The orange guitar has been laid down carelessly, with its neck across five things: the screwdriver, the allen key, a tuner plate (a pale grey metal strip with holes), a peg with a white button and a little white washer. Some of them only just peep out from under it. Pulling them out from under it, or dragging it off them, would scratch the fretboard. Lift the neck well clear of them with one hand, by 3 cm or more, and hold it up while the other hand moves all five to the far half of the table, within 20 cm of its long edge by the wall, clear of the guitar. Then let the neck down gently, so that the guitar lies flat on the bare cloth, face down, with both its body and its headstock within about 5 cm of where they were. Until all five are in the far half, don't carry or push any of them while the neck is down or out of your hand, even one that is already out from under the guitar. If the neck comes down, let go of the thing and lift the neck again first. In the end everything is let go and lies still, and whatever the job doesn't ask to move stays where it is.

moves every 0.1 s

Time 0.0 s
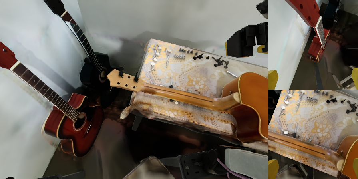C563 R582567317494590543599501510094 L408567294497589546599497511094

L526507508501512499500
L551515515502525498500
L572521521504535497500
L577519524507538496500
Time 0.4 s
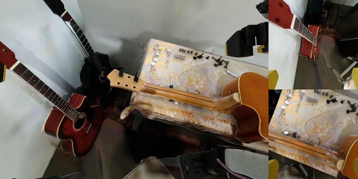C563 R582567317494590543599501510094 L424574296510590542599495487094

L576517527509539495500
L576516529510540495500
L577519530510540494500
L578524531509541494500
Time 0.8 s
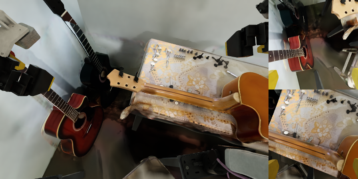C563 R582567317494590543599501510094 L448582301531588537585492448094

L579526530509540494500
L580526530510540493500
L580527529510540493492
L580528528509540492492
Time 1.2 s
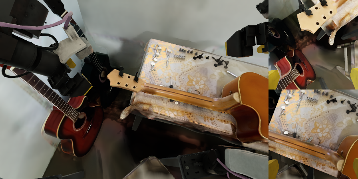C563 R582567317494590543599501510094 L472594307546586523558490419089

L580528527509540492492
L581524528510540491500
L581522527511540490494
L580524525510540489500
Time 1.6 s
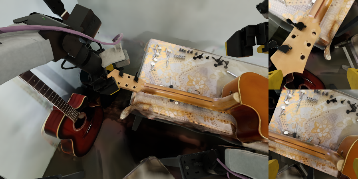C563 R582567317494590543599501510094 L496607314556583506523491403081

L574526521508539490495
L568526517507537491500
L553519509504530492500
L539513501502525494500
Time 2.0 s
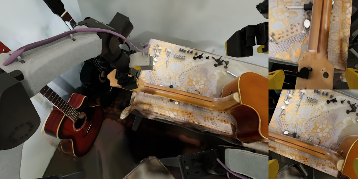C563 R582567317494590543599501510094 L516617322560579493491498400078

L521505494500516496500
L510500492499510496500
L504499490497506497500
L504498492497505497500
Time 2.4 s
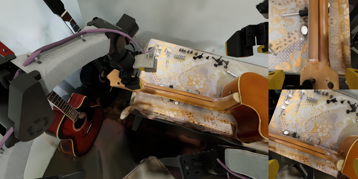C563 R582567317494590543599501510094 L519618322561579489482500402078

L504499493497504497500
L504498494497503497500
L504499496498503498500
L503500497
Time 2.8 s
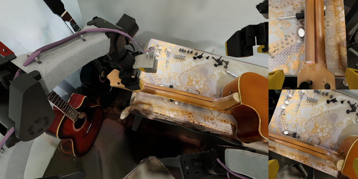C563 R582567317494590543599501510094 L519618320562577486480499402078

L502501498
L501502498
hold
hold
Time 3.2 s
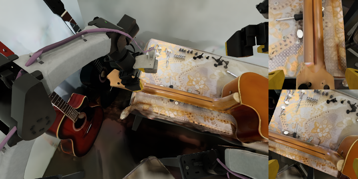C563 R582567317494590543599501510094 L520618320562577485479498402078

hold
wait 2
L514512499501499500491
L529524496501499499491
L532534495501499499489
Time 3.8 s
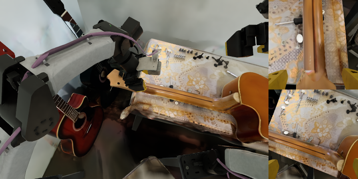C563 R582567317494590543599501510094 L525620318563576484477499403068

L528541496500499500494
L515536501500497501493
L508528506502496501500
L500516509502496501500
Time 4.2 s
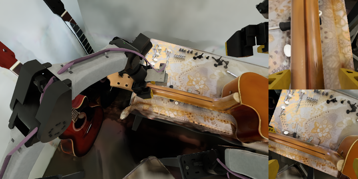C563 R582567317494590543599501510094 L531630315562576482475497403060

L499509509502496501500
L497507508502497501500
L497506506502497502500
L496506506501497502500
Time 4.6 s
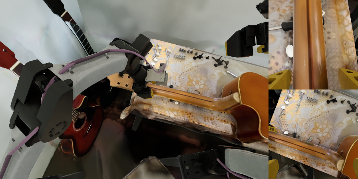C563 R582567317494590543599501510094 L532631316563576483476499403060

L496506505501497502500
L496505504501497502500
L496505502
L497502502
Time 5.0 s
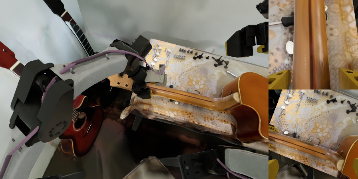C563 R582567317494590543599501510094 L531633316562577485478498402060

L499498502
L500497502
L500497501
L500497501
L500497501
L500497501
L500497501
L500497501
L500497500
L500497500
L500497500
L500497500
L500497500
L500497500
L500497500
L500498500
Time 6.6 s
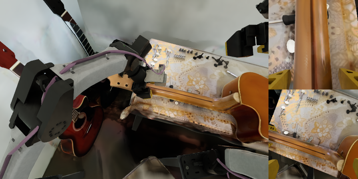C563 R582567317494590543599501510094 L531633317562577486479499402060

L500498500500500499465
L500498500500500499465
L501498499500501499480
L501498499500501499481
R494514500496503500489 L500498499500500499481
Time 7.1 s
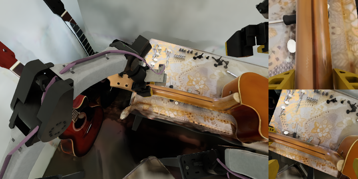C563 R582568317494590543599501510092 L531633317562577486479499402045

R488528500491506500489 L501497499
R484541500487509500484 L502482499500500502490
R484543501487512499489 L503467499500500504490
R486544503487515499484 L504453496501500507490
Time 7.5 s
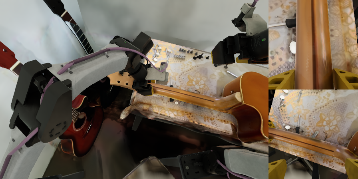C563 R575580317495595531600503506072 L531628317560579486479499402045

R486543503487515499489 L505450493501500508490
R487543503487516499484 L503466476501497507490
R486543503487516498489 L501482461499494506490
R486542502488515498485 L498494447499491504490
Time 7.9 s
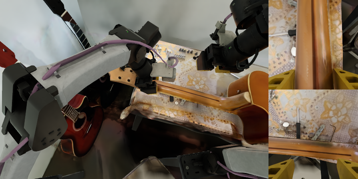C563 R570594317498599517600503493052 L532618311557582489482500402045

R487540501488514498490 L499489440500489503490
R490534500490512498489 L500489437499488502490
R491529499491511498494 L501492440499488501490
R493522498493509498494 L502495452498490500490
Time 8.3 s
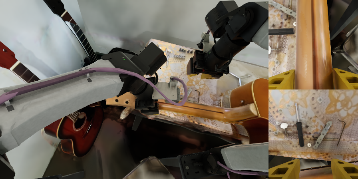C563 R566604318499600507599502483039 L530616292555583496491502400045

R495518498494507498500 L502496462498492500490
R499512497495505498500 L502496477498494500490
R501508496496503498500 L502498486497496500490
R501505494497502498500 L502498492497497500490
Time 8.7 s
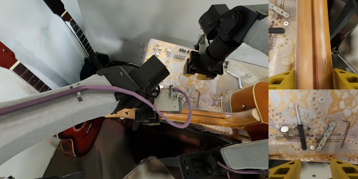C563 R565607319500600506598502479037 L530615286555583499495502400045

R502504494497501498500 L502499493497497500490
R502504494497501498500 L502499493497497500490
R502503494497500498500 L502499494497497500490
R502503494497500498500 L502498494497497500490
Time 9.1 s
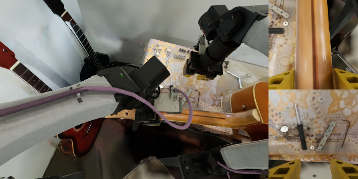C563 R564607319500600505598501478037 L530615285555583499495502400045

R502503495497500498500 L501499496497498500490
R502502496 L501500497497498500490
R501502497 L501500498497498500490
R501501498 L501500498497498500490
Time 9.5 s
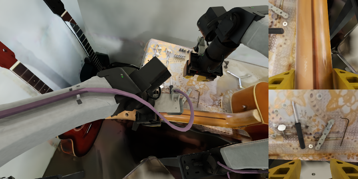C563 R565608318501600503598500478037 L530615285555584499496502400045

L500500498497498500490
L500500499497498500490
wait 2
R491519500499498501500
R481539499498495501500
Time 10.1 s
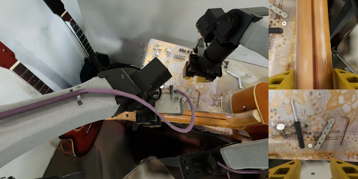C563 R564610317502600501598498479037 L530615284554584499496502400045

R473555500497493501500
R469559505499493502500 L501499498
R474552511502495503500 L501499499
R478546513505497505500
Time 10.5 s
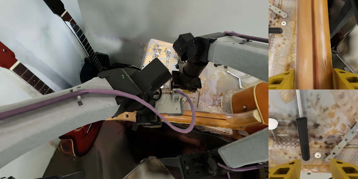C563 R557630314505600493599495488037 L530615284554584499496501400045

R485534514506499505500
R489526513506500505500
R490515513505501505500
R492509511504501504500
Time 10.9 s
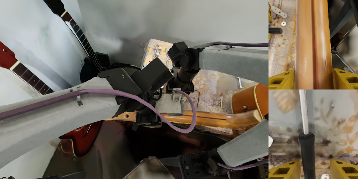C563 R556638316504600496599496488037 L530615284554584499496501400045

R493504508503500504500
R494502505502500503500
R495501503501500503500
R495501503501500503500
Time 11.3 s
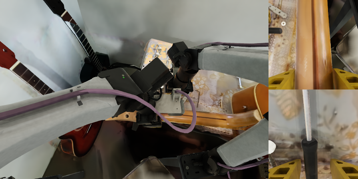C563 R556639317503600497599497488037 L530615284554584499497501400045

R495501502501500503500
R496500502
R497500501
R498500501
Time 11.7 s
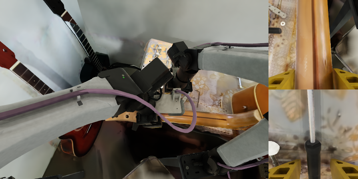C563 R555639317501600498599499488037 L530615284554584498497500400045

hold
hold
hold
R500500500500500500463
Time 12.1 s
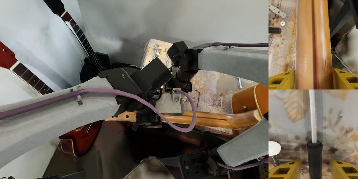C563 R554639317501600498599499488026 L530615284554584498497500400045

R500499500500500500463
R500499500500500500485
R501499500500500500485
R502479501500500500485
R504459502
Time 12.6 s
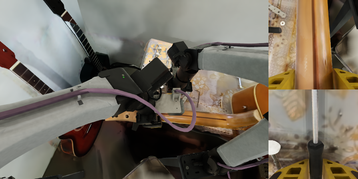C563 R555638317501600497599499488015 L530615284554584498497499400045

R524457517500502500490
R542462532502504501490
R560476539502505500490
R565488538500504499490
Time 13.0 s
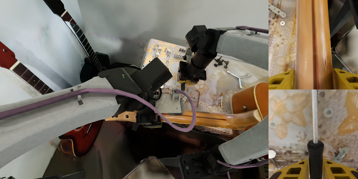C563 R568628327499600500598501479015 L530615284554584498497499400045

R562497538498501499490
R562499539498500499490
R561497541499500499490
R562495541500501499490
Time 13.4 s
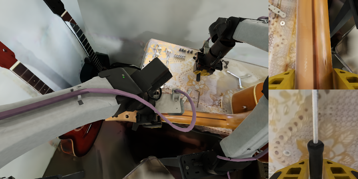C563 R589630340499600498596501472015 L530615284554584498497499400045

R551505533
R540516523499499499490
R522524509498497499490
R509525505499497499490
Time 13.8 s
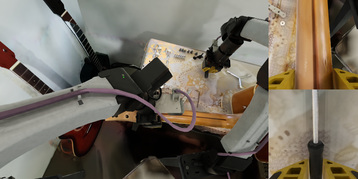C563 R601636346498600497595501470015 L530615284554584498497499400045

R504513506502497499490
R503506504502498499490
R503502503
R503501502
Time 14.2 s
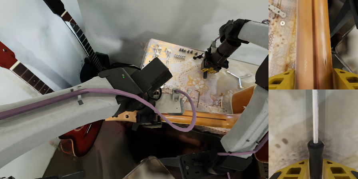C563 R601638347499600498596501470015 L530615284554584498497499400045

R503501501
R503501500
R503501500500499499514
R502501500500499499507
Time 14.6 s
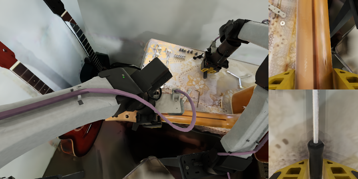C563 R601638348499600498596501472020 L530615284554584498497499400045

R502501500500499499506
R501501500
R501501499
hold
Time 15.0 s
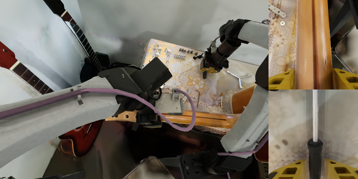C563 R602638348499600499596500472023 L530615284554584498497499400045

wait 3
R499481497
R498462494
R489461473500502500500
R481463455502504500500
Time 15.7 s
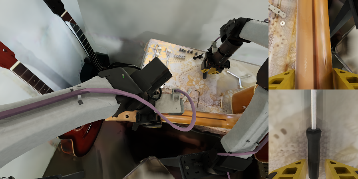C563 R600635343499600495596500472023 L530615284554584498497499400045

R473470437503505500500
R470478436505506499500
R472485445506506499495
R475489452507507499495
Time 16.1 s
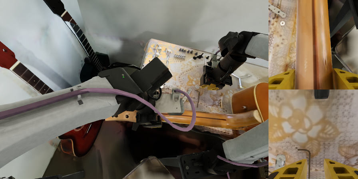C563 R590631319499600492595499470020 L530615284554584498497499400045

R481490466507507499500
R486490477507506499500
R492491492506505500500
R496492500505504500500
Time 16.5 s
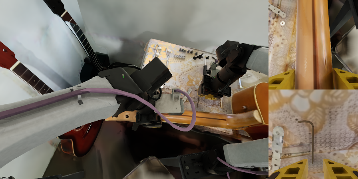C563 R586630310499600494594499466018 L530615284554584498497499400045

R498492504505503500500
R498492504504502500500
R498492503504502500500
R498492502504502500500
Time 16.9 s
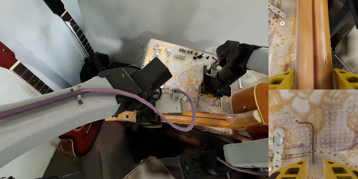C563 R586630310499600496594499465018 L530615284554584498497499400045

R498492502503501500500
R499495501
R499498500
hold
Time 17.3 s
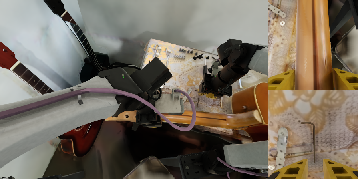C563 R586628311500600498593500464018 L530615284554584498497499400045

hold
R500512501
R500525501500501500500
R500531501
R500532502
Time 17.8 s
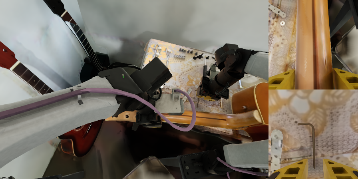C563 R585633310500600498593499464018 L530615284554584498497499400045

R500524506
R500518507
R500513505
R500510502
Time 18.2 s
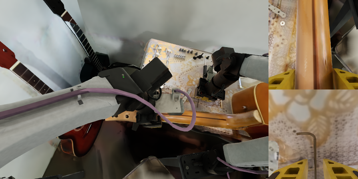C563 R586637311500600500593500463018 L530615284554584498497499400045

R500508500
R500508499
R500508499
R500508498
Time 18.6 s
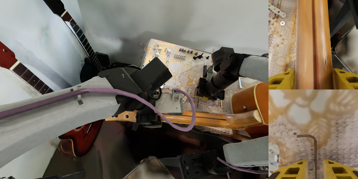C563 R586638311500600500593500463018 L530615284554584498497499400045

R500507498
R500504499
hold
hold
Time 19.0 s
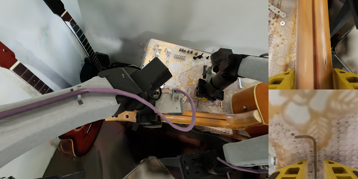C563 R586639311500600499593500463018 L530615284554584498497499400045

R500501500500501500481
R500501500500501500481
R500501500500501500494
R500500499
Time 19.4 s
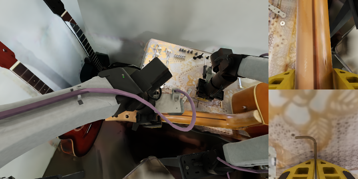C563 R585639311500600499593500463002 L530615284554584498497499400045

R500480500
R500460502
R497457525500498500498
R494460550502496500498
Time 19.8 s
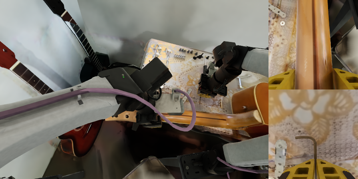C563 R585631316500600499593500463002 L530615284554584498497499400045

R491476566501495500498
R490493567497495500498
R490499565496495500498
R490496566498495500498
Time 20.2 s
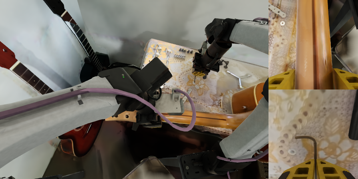C563 R583630341500600499595500468002 L530615284554584498497499400045

R492503554499495500498
R494513540498496500498
R497521516497497500498
R499523504497497500498
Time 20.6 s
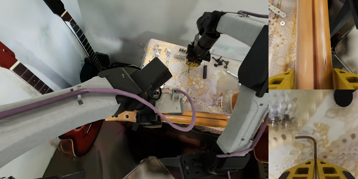C563 R581636354500600498595500470002 L530615284554584498497499400045

R500512501
R500504502
R500501503
hold
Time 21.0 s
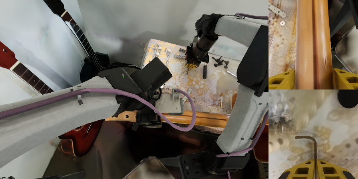C563 R581638354500600498595500470002 L530615284554584498497499400045

hold
hold
R500501500499498500514
R500501500499499500512
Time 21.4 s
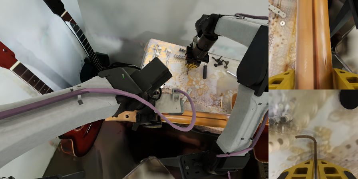C563 R581638354500600498596500472008 L530615284554584498497499400045

R500501500500500500509
hold
R500498501
R500498501
R500498501
R500498501
R500498501
R500498501
R500498501
R500498501
R500498501
hold
R500498500
R500498500
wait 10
R500498501
R500498501
R499478497
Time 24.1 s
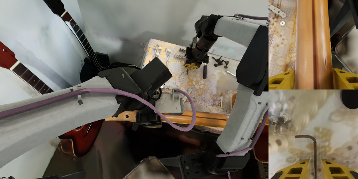C563 R581639354500600498596499472013 L530615284555584498497499400045

R498459493
R493461469500507500507
R487470448500514500507
R484488427498518500510
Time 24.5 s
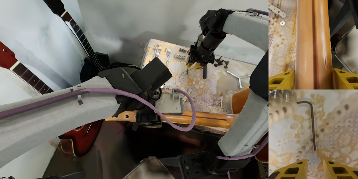C563 R579627342500600499594500466021 L530615284555584498497499400045

R483500425498521500507
R484506435500522500509
R485506442502522500506
R488504459503518500505
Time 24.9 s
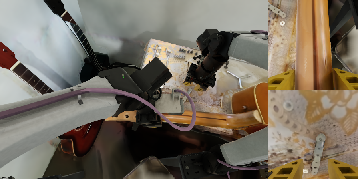C563 R572627317500600497586498450031 L530615284555584498497499400045

R491503471502515500500
R495503488501511500500
R498505496500507500500
R500505500499504500500
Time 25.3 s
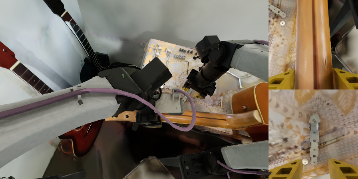C563 R570627312500600499581500441032 L530615284555584498497499400045

R500504501
R500504500
R500504500
R500504500
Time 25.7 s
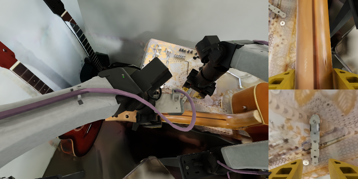C563 R570627312499600500580500440032 L530615284555584498497499400045

R501503500
R500503499
R500503499
R500503500
hold
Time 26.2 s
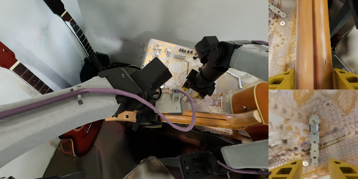C563 R570628312500600498580499440032 L530615284555584498497499400045

hold
hold
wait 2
R500512501
R500525501501501500500
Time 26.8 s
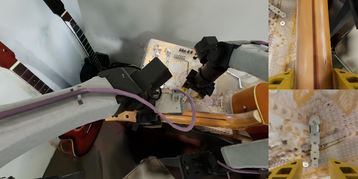C563 R570629312500600498580499440032 L530615284555584498497499400045

R500532500
R500531500500502500500
R500519504
R499510506503501501500
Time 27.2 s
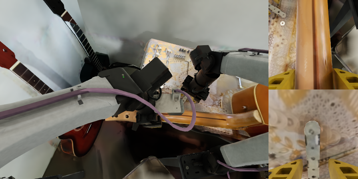C563 R570637312500600497580498439032 L530615284555584498497499400045

R500505504
R500504500
R500503498
R500503497
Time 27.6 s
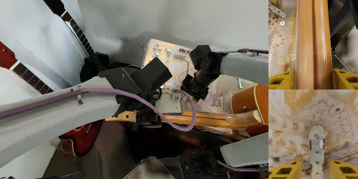C563 R570638313499600499580500439032 L530615284555584498497499400045

R500503497
R500502497
R500502498
hold
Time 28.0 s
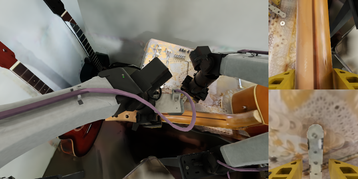C563 R570639312499600499579500439032 L530615284555584498497499400045

hold
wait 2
R500500499500500500467
R500499499500500500467
R500499500500500500484
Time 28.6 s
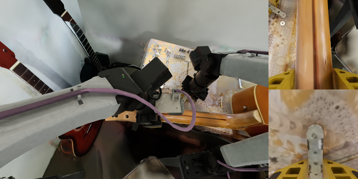C563 R570639312499600499579500439017 L530615284555584498497499400045

R500499500500500500484
R501479501500500500484
R502459503
R512457525500494500490
R522462548502487500490
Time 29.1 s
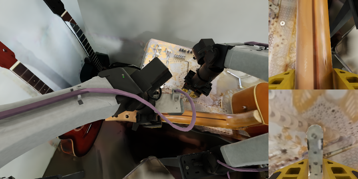C563 R572630317499600499580500440017 L530615284555584498497499400045

R532479561501481500490
R534496561497476499490
R533502559496474499490
R532499561498472499490
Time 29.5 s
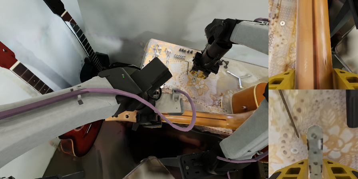C563 R584629339499600499588500453017 L530615284555584498497499400045

R526506551500476499490
R521515538499479499490
R511523516498485499490
R505525507498490500490
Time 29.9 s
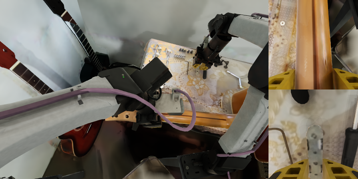C563 R590635350499600498595500468017 L530615284555584498497499400045

R502515504500494500490
R502507504501496499490
R501504504501497499490
R501503502500497499490
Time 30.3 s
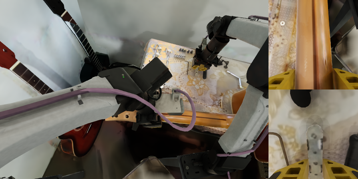C563 R591637351499600498595500470017 L530615284555584498497499400045

R501503501
R501503501
R501503501500498500514
R501502501500499500507
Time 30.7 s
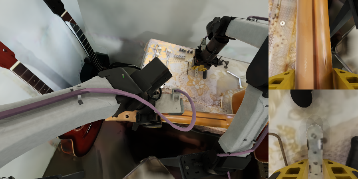C563 R591638351499600498596500472022 L530615284555584498497499400045

R501501501500499500505
hold
hold
hold
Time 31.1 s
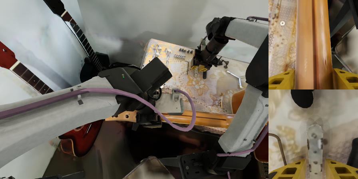C563 R591638351499600498596500473023 L530615284555584498497499400045

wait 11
R497479498
R493459495
R472461480500498500500
R452469464501495500500
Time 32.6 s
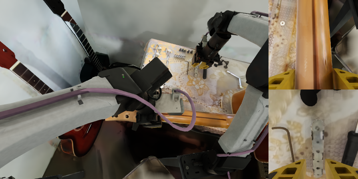C563 R588633349499600497597500474023 L530615284555584498497499400045

R435479450501494500500
R431486449502494500500
R434490455504496500500
R437493458504498500500
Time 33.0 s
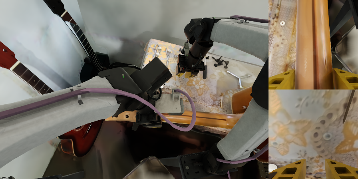C563 R564630333500600494599499486023 L530615284555584498497499400045

R441493460505499501495
R444493462505500501495
R457493469504501501500
R467493477504502501500
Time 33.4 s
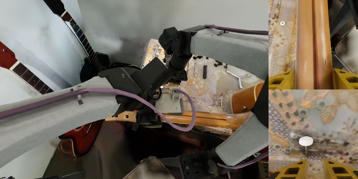C563 R545630322501600495600498493019 L530615284555584498497499400045

R484494488504504501500
R495494493503505501500
R501493497503504501500
R502493498503503501500
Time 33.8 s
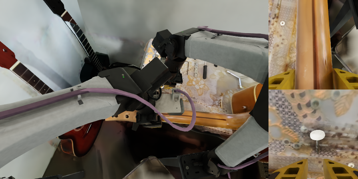C563 R542630320502600495600498491019 L530615284555584498497499400045

R502493498503502502500
R502493498503502501500
R501493498503502501500
R500496500
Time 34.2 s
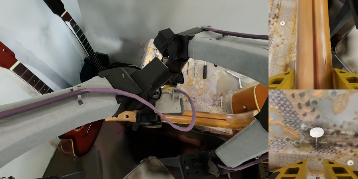C563 R542628320500600498599500490019 L530615284555584498497499400045

hold
R501502500
R501502499
hold
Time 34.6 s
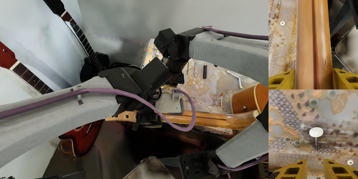C563 R542628319500600498599500489019 L530615284555584498497499400045

hold
hold
hold
R501513501
R501526501
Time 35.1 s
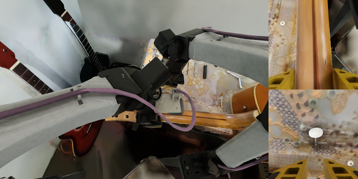C563 R542629319500600499599500489019 L530615284555584498497499400045

R501531501
R500531503
R499525505
R499521504
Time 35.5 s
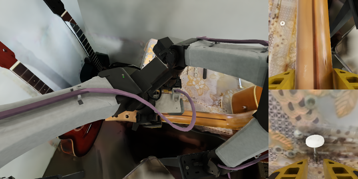C563 R543636319500600499599500489019 L530615284555584498497499400045

R500514503
R500511502
R501509501
R501509499
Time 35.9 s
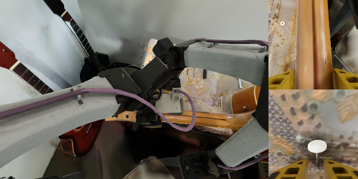C563 R542637320499600501599501489019 L530615284555584498497499400045

R502509499
R502509498
R502508499
R501504499
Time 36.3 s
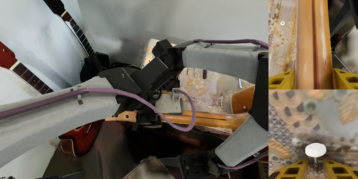C563 R543639320500600499599500488019 L530615284555584498497499400045

hold
hold
R500501500500500500480
R500500500500500500480
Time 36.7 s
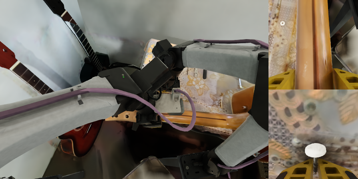C563 R543639320500600499599500488005 L530615284555584498497499400045

R500500500500500500494
hold
R501480501
R502459502
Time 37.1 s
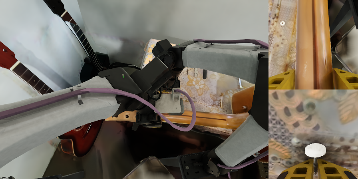C563 R543638319501600498599499488004 L530615284555584498497499400045

R517457522500503500496
R530461542501505501496
R544474554501507501496
R548490555498506500496
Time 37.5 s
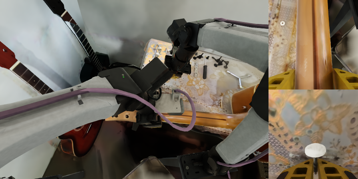C563 R554628334499600501598501479004 L530615284555584498497499400045

R545500552496504499496
R543500552497503500496
R534505544499502500496
R527513535499501500496
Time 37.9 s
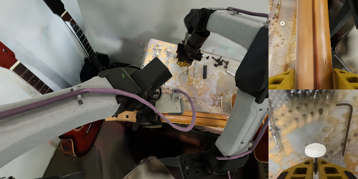C563 R570631352500600500596500471004 L530615284555584498497499400045

R513520516
R502523506
R496513502
R496505503
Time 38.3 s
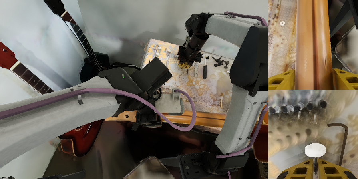C563 R573638354500600497596499471004 L530615284555584498497499400045

R496501503
R496501501
R496501500
R496500500
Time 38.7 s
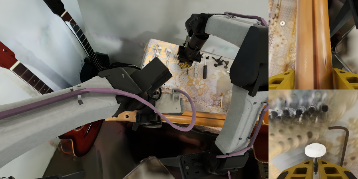C563 R573638354500600498596499471004 L530615284555584498497499400045

R496500500500499501524
R496500500500499501524
R497500500500500501518
R498500500
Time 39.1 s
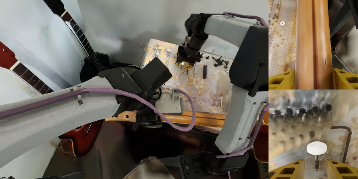C563 R572638354500600498596499472027 L530615284555584498497499400045

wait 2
R499482497
R499463495
R494462473500499500500
R488463453
R484471433503498501500
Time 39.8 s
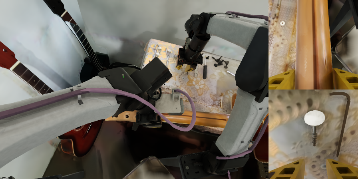C563 R570633343501600493597497475027 L530615284555584498497499400045

R483476432505499501500
R483483440507500501500
R483488443507501501500
R484490447507501502500
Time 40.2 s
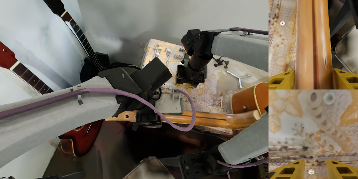C563 R563631319502600493598497479027 L530615284555584498497499400045

R485490450507501502500
R489490464506502502500
R491491474506503502500
R495493488505504502500
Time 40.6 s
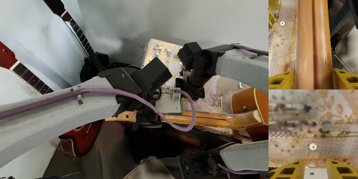C563 R559629306502600495598498481027 L530615284555584498497499400045

R498494495504504501500
R499493502503504501500
R499493503503503501500
R499493502503502501500
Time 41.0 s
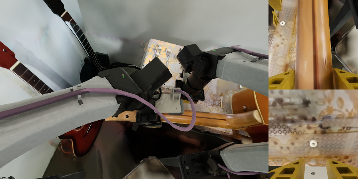C563 R559630305501600496598498479027 L530615284555584498497499400045

R499493503503502501500
R499493502503502501500
R499494502503501501500
R499496502
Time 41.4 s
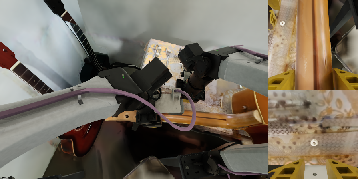C563 R559628305501600498597499478027 L530615284555584498497499400045

hold
hold
hold
R500513501
R500526501
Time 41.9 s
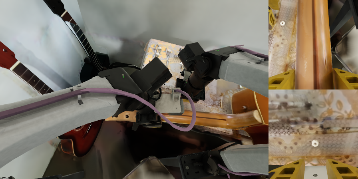C563 R559629306500600500597500478027 L530615284555584498497499400045

R500533500
R500534499
R499526501
R499519502
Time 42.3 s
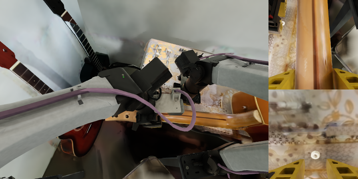C563 R559636305500600500598500478027 L530615284555584498497499400045

R500513501
R501511499
R502510497
R502510495496500499500
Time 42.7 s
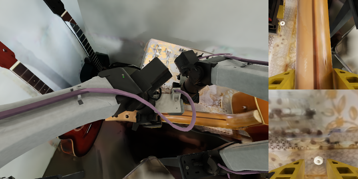C563 R558637307499600502598501478027 L530615284555584498497499400045

R503509494496500499500
R503509494496500499500
R503507495
R502504497
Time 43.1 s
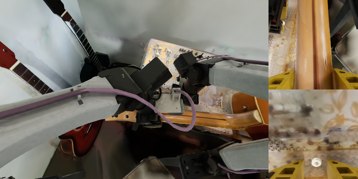C563 R559639305500600499598499478027 L530615284555584498497499400045

R501502499
hold
hold
R500501500500500500480
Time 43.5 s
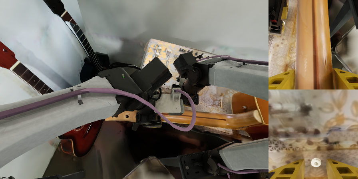C563 R559639305500600499598499478022 L530615284555584498497499400045

R500500500500500500480
R500500500500500500490
hold
R501479501
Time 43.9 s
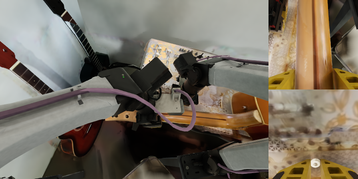C563 R558639305500600498598500478011 L530615284555584498497499400045

R501459502
R501456526500500500505
R501460552502501501500
R503477568501502501500
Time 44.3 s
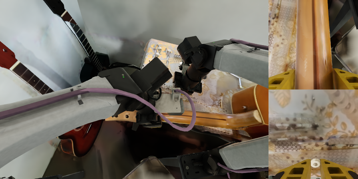C563 R558628317499600500597501475011 L530615284555584498497499400045

R504493569498501499500
R504499568497501499500
R503495570
R503502559500500500500
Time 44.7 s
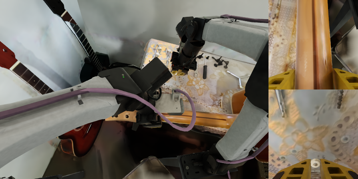C563 R560630341499600499596500472011 L530615284555584498497499400045

R503512544
R503520519
R501522507
R500512504
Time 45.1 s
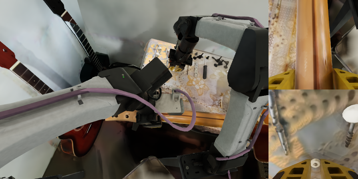C563 R561638348500600496596499472011 L530615284555584498497499400045

R500503505
R500500504
R500500503
R501500501
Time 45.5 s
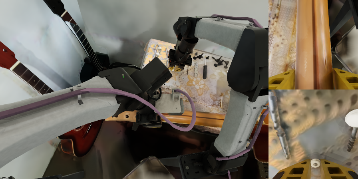C563 R561638349500600498596500472011 L530615284555584498497499400045

R501500501
R501500501500500500514
R501500500500500500508
hold
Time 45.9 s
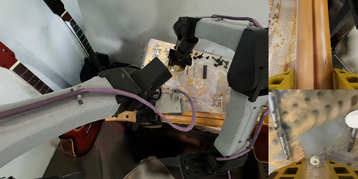C563 R561638349500600498596500473020 L530615284555584498497499400045

hold
hold
hold
R501479500 L501502521500504499490
R503458499 L501504542500507499490
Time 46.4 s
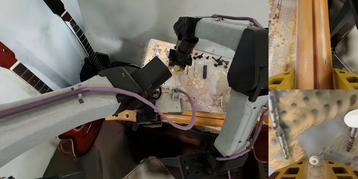C563 R561637349500600497596499473019 L530615286555584497496499400045

R520439497504500499500 L502505560500510499490
R535427495510500498500 L501505567501512498490
R546423489512500497500 L498507566501512499490
R550424488513499496500 L495509565502512499490
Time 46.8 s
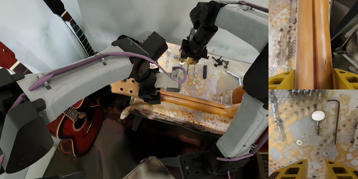C563 R571620348500600505596501471019 L535618305556582488484497401045

R540441488510498496500 L490521549502508497490
R529459488507497496500 L485532533502504496490
R516475491504497497500 L482539519502502496490
R506483494503497497500 L483542516502501495490
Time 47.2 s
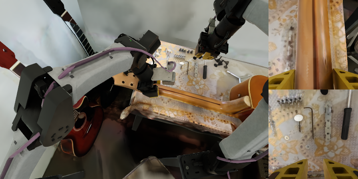C563 R581610346502599510596501471019 L535627313561577484479496402045

R502486496503498498500 L484535514502500497490
R501486496503499498500 L484527512502500498490
R501486497503500498500 L485521511
R501486497503500498500 L485521512503500500490
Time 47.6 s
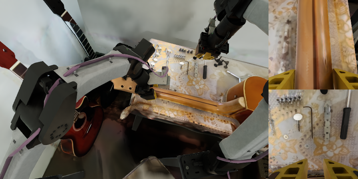C563 R581609346503599510596500472019 L535633313564574483478496402045

R501487497503500498500 L485522512503500500490
R500489498 L485523512502500500490
R499495499 L485520512
L485516512
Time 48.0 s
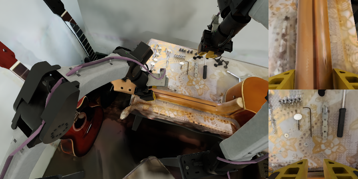C563 R581606345504599513596500472019 L535636313566573482478496402045

R499502501 L485513511503500501490
R500502501 L485512511503500502490
R500502501 L485512511503500502490
R500502501 L485510511503500502490
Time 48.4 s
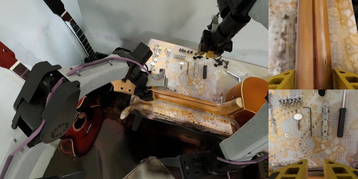C563 R581606345504599513596499472019 L534637314566573482478496402045

R500502501 L486510510503500502490
R500502501 L488509509503500502490
R500502501 L490508508503500502490
R500502501 L492507507503500503490
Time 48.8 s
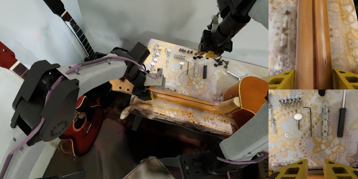C563 R581606345504599513596499472019 L533638315567572482478496403045

R500502501 L493507506503500503490
R500502501 L493507506503499503490
R500502501 L493507506503499503490
R500502501 L493507506503499503490
L493507506503500503490
L493506506503500503490
L493506506503500503490
L493506506503499503490
L493506506503499503490
L493506506503499503519
L493505506502500503519
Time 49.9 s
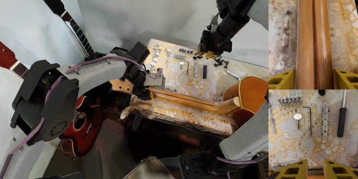C563 R581606345504599512596499472019 L533638316567572484477500403055

L493504504501499503516
L496504494496498504500
L494484492495498505500
L491463493495498505500
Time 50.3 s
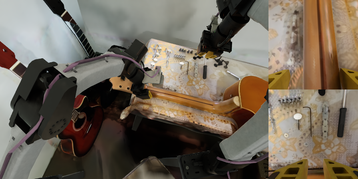C563 R581606345504599512596499472019 L531637319567573486477503403063

L483451494495498505505
L478441493495498502505
L483445487494499501505
L490453481493501500500
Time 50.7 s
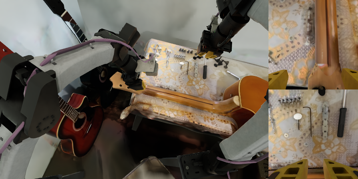C563 R581606345504599512596499472019 L523625325566575492480507402069

L500469476491502500500
L506482472490502500500
L508486472490502500500
L509485475491501499500
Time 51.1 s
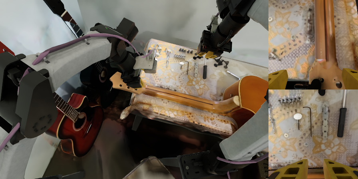C563 R581606345504599512596499472019 L521622325565575491479506402069

L509485475491501499500
L510485476491501499500
L509485479492500499500
L509487483494500498500
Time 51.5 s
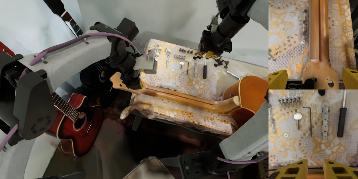C563 R581606345504599512596499472019 L521621321564576487479501402069

L508490488496501498500
L505495494
hold
L499503502
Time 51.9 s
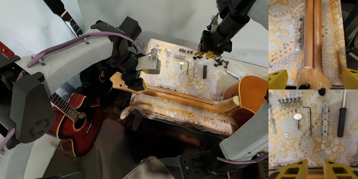C563 R581606345504599512596499472019 L523618319565574485479499402069

L499504503
L499504503
L500504502
L500505501
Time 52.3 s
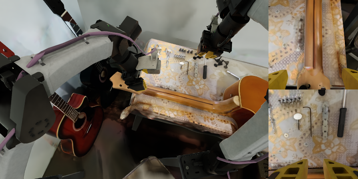C563 R581606345504599512596499472019 L523617319566574485479499402069

L500505501
L500505501
L500505501
L500505501
L500505501
L500505500
L500505500
L500504500
L499504501
L499502501
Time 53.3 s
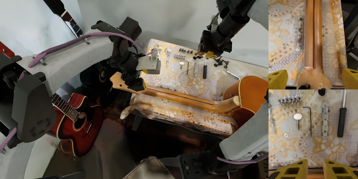C563 R581606345504599512596499472019 L523618319565574484478498402069

L500501500
hold
hold
hold
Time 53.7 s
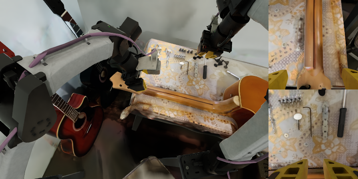C563 R581606345504599513596499472019 L523618319565574485478499402069

hold
hold
hold
hold
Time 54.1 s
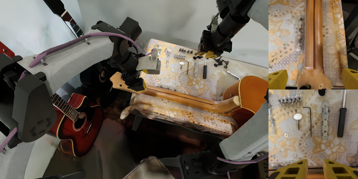C563 R581606345504599513596499472019 L523618319565574485478499402069

hold
hold
hold
hold
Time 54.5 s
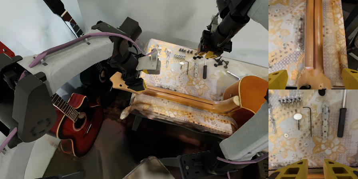C563 R581606345504599513596499472019 L523618319565574485478499402069

done
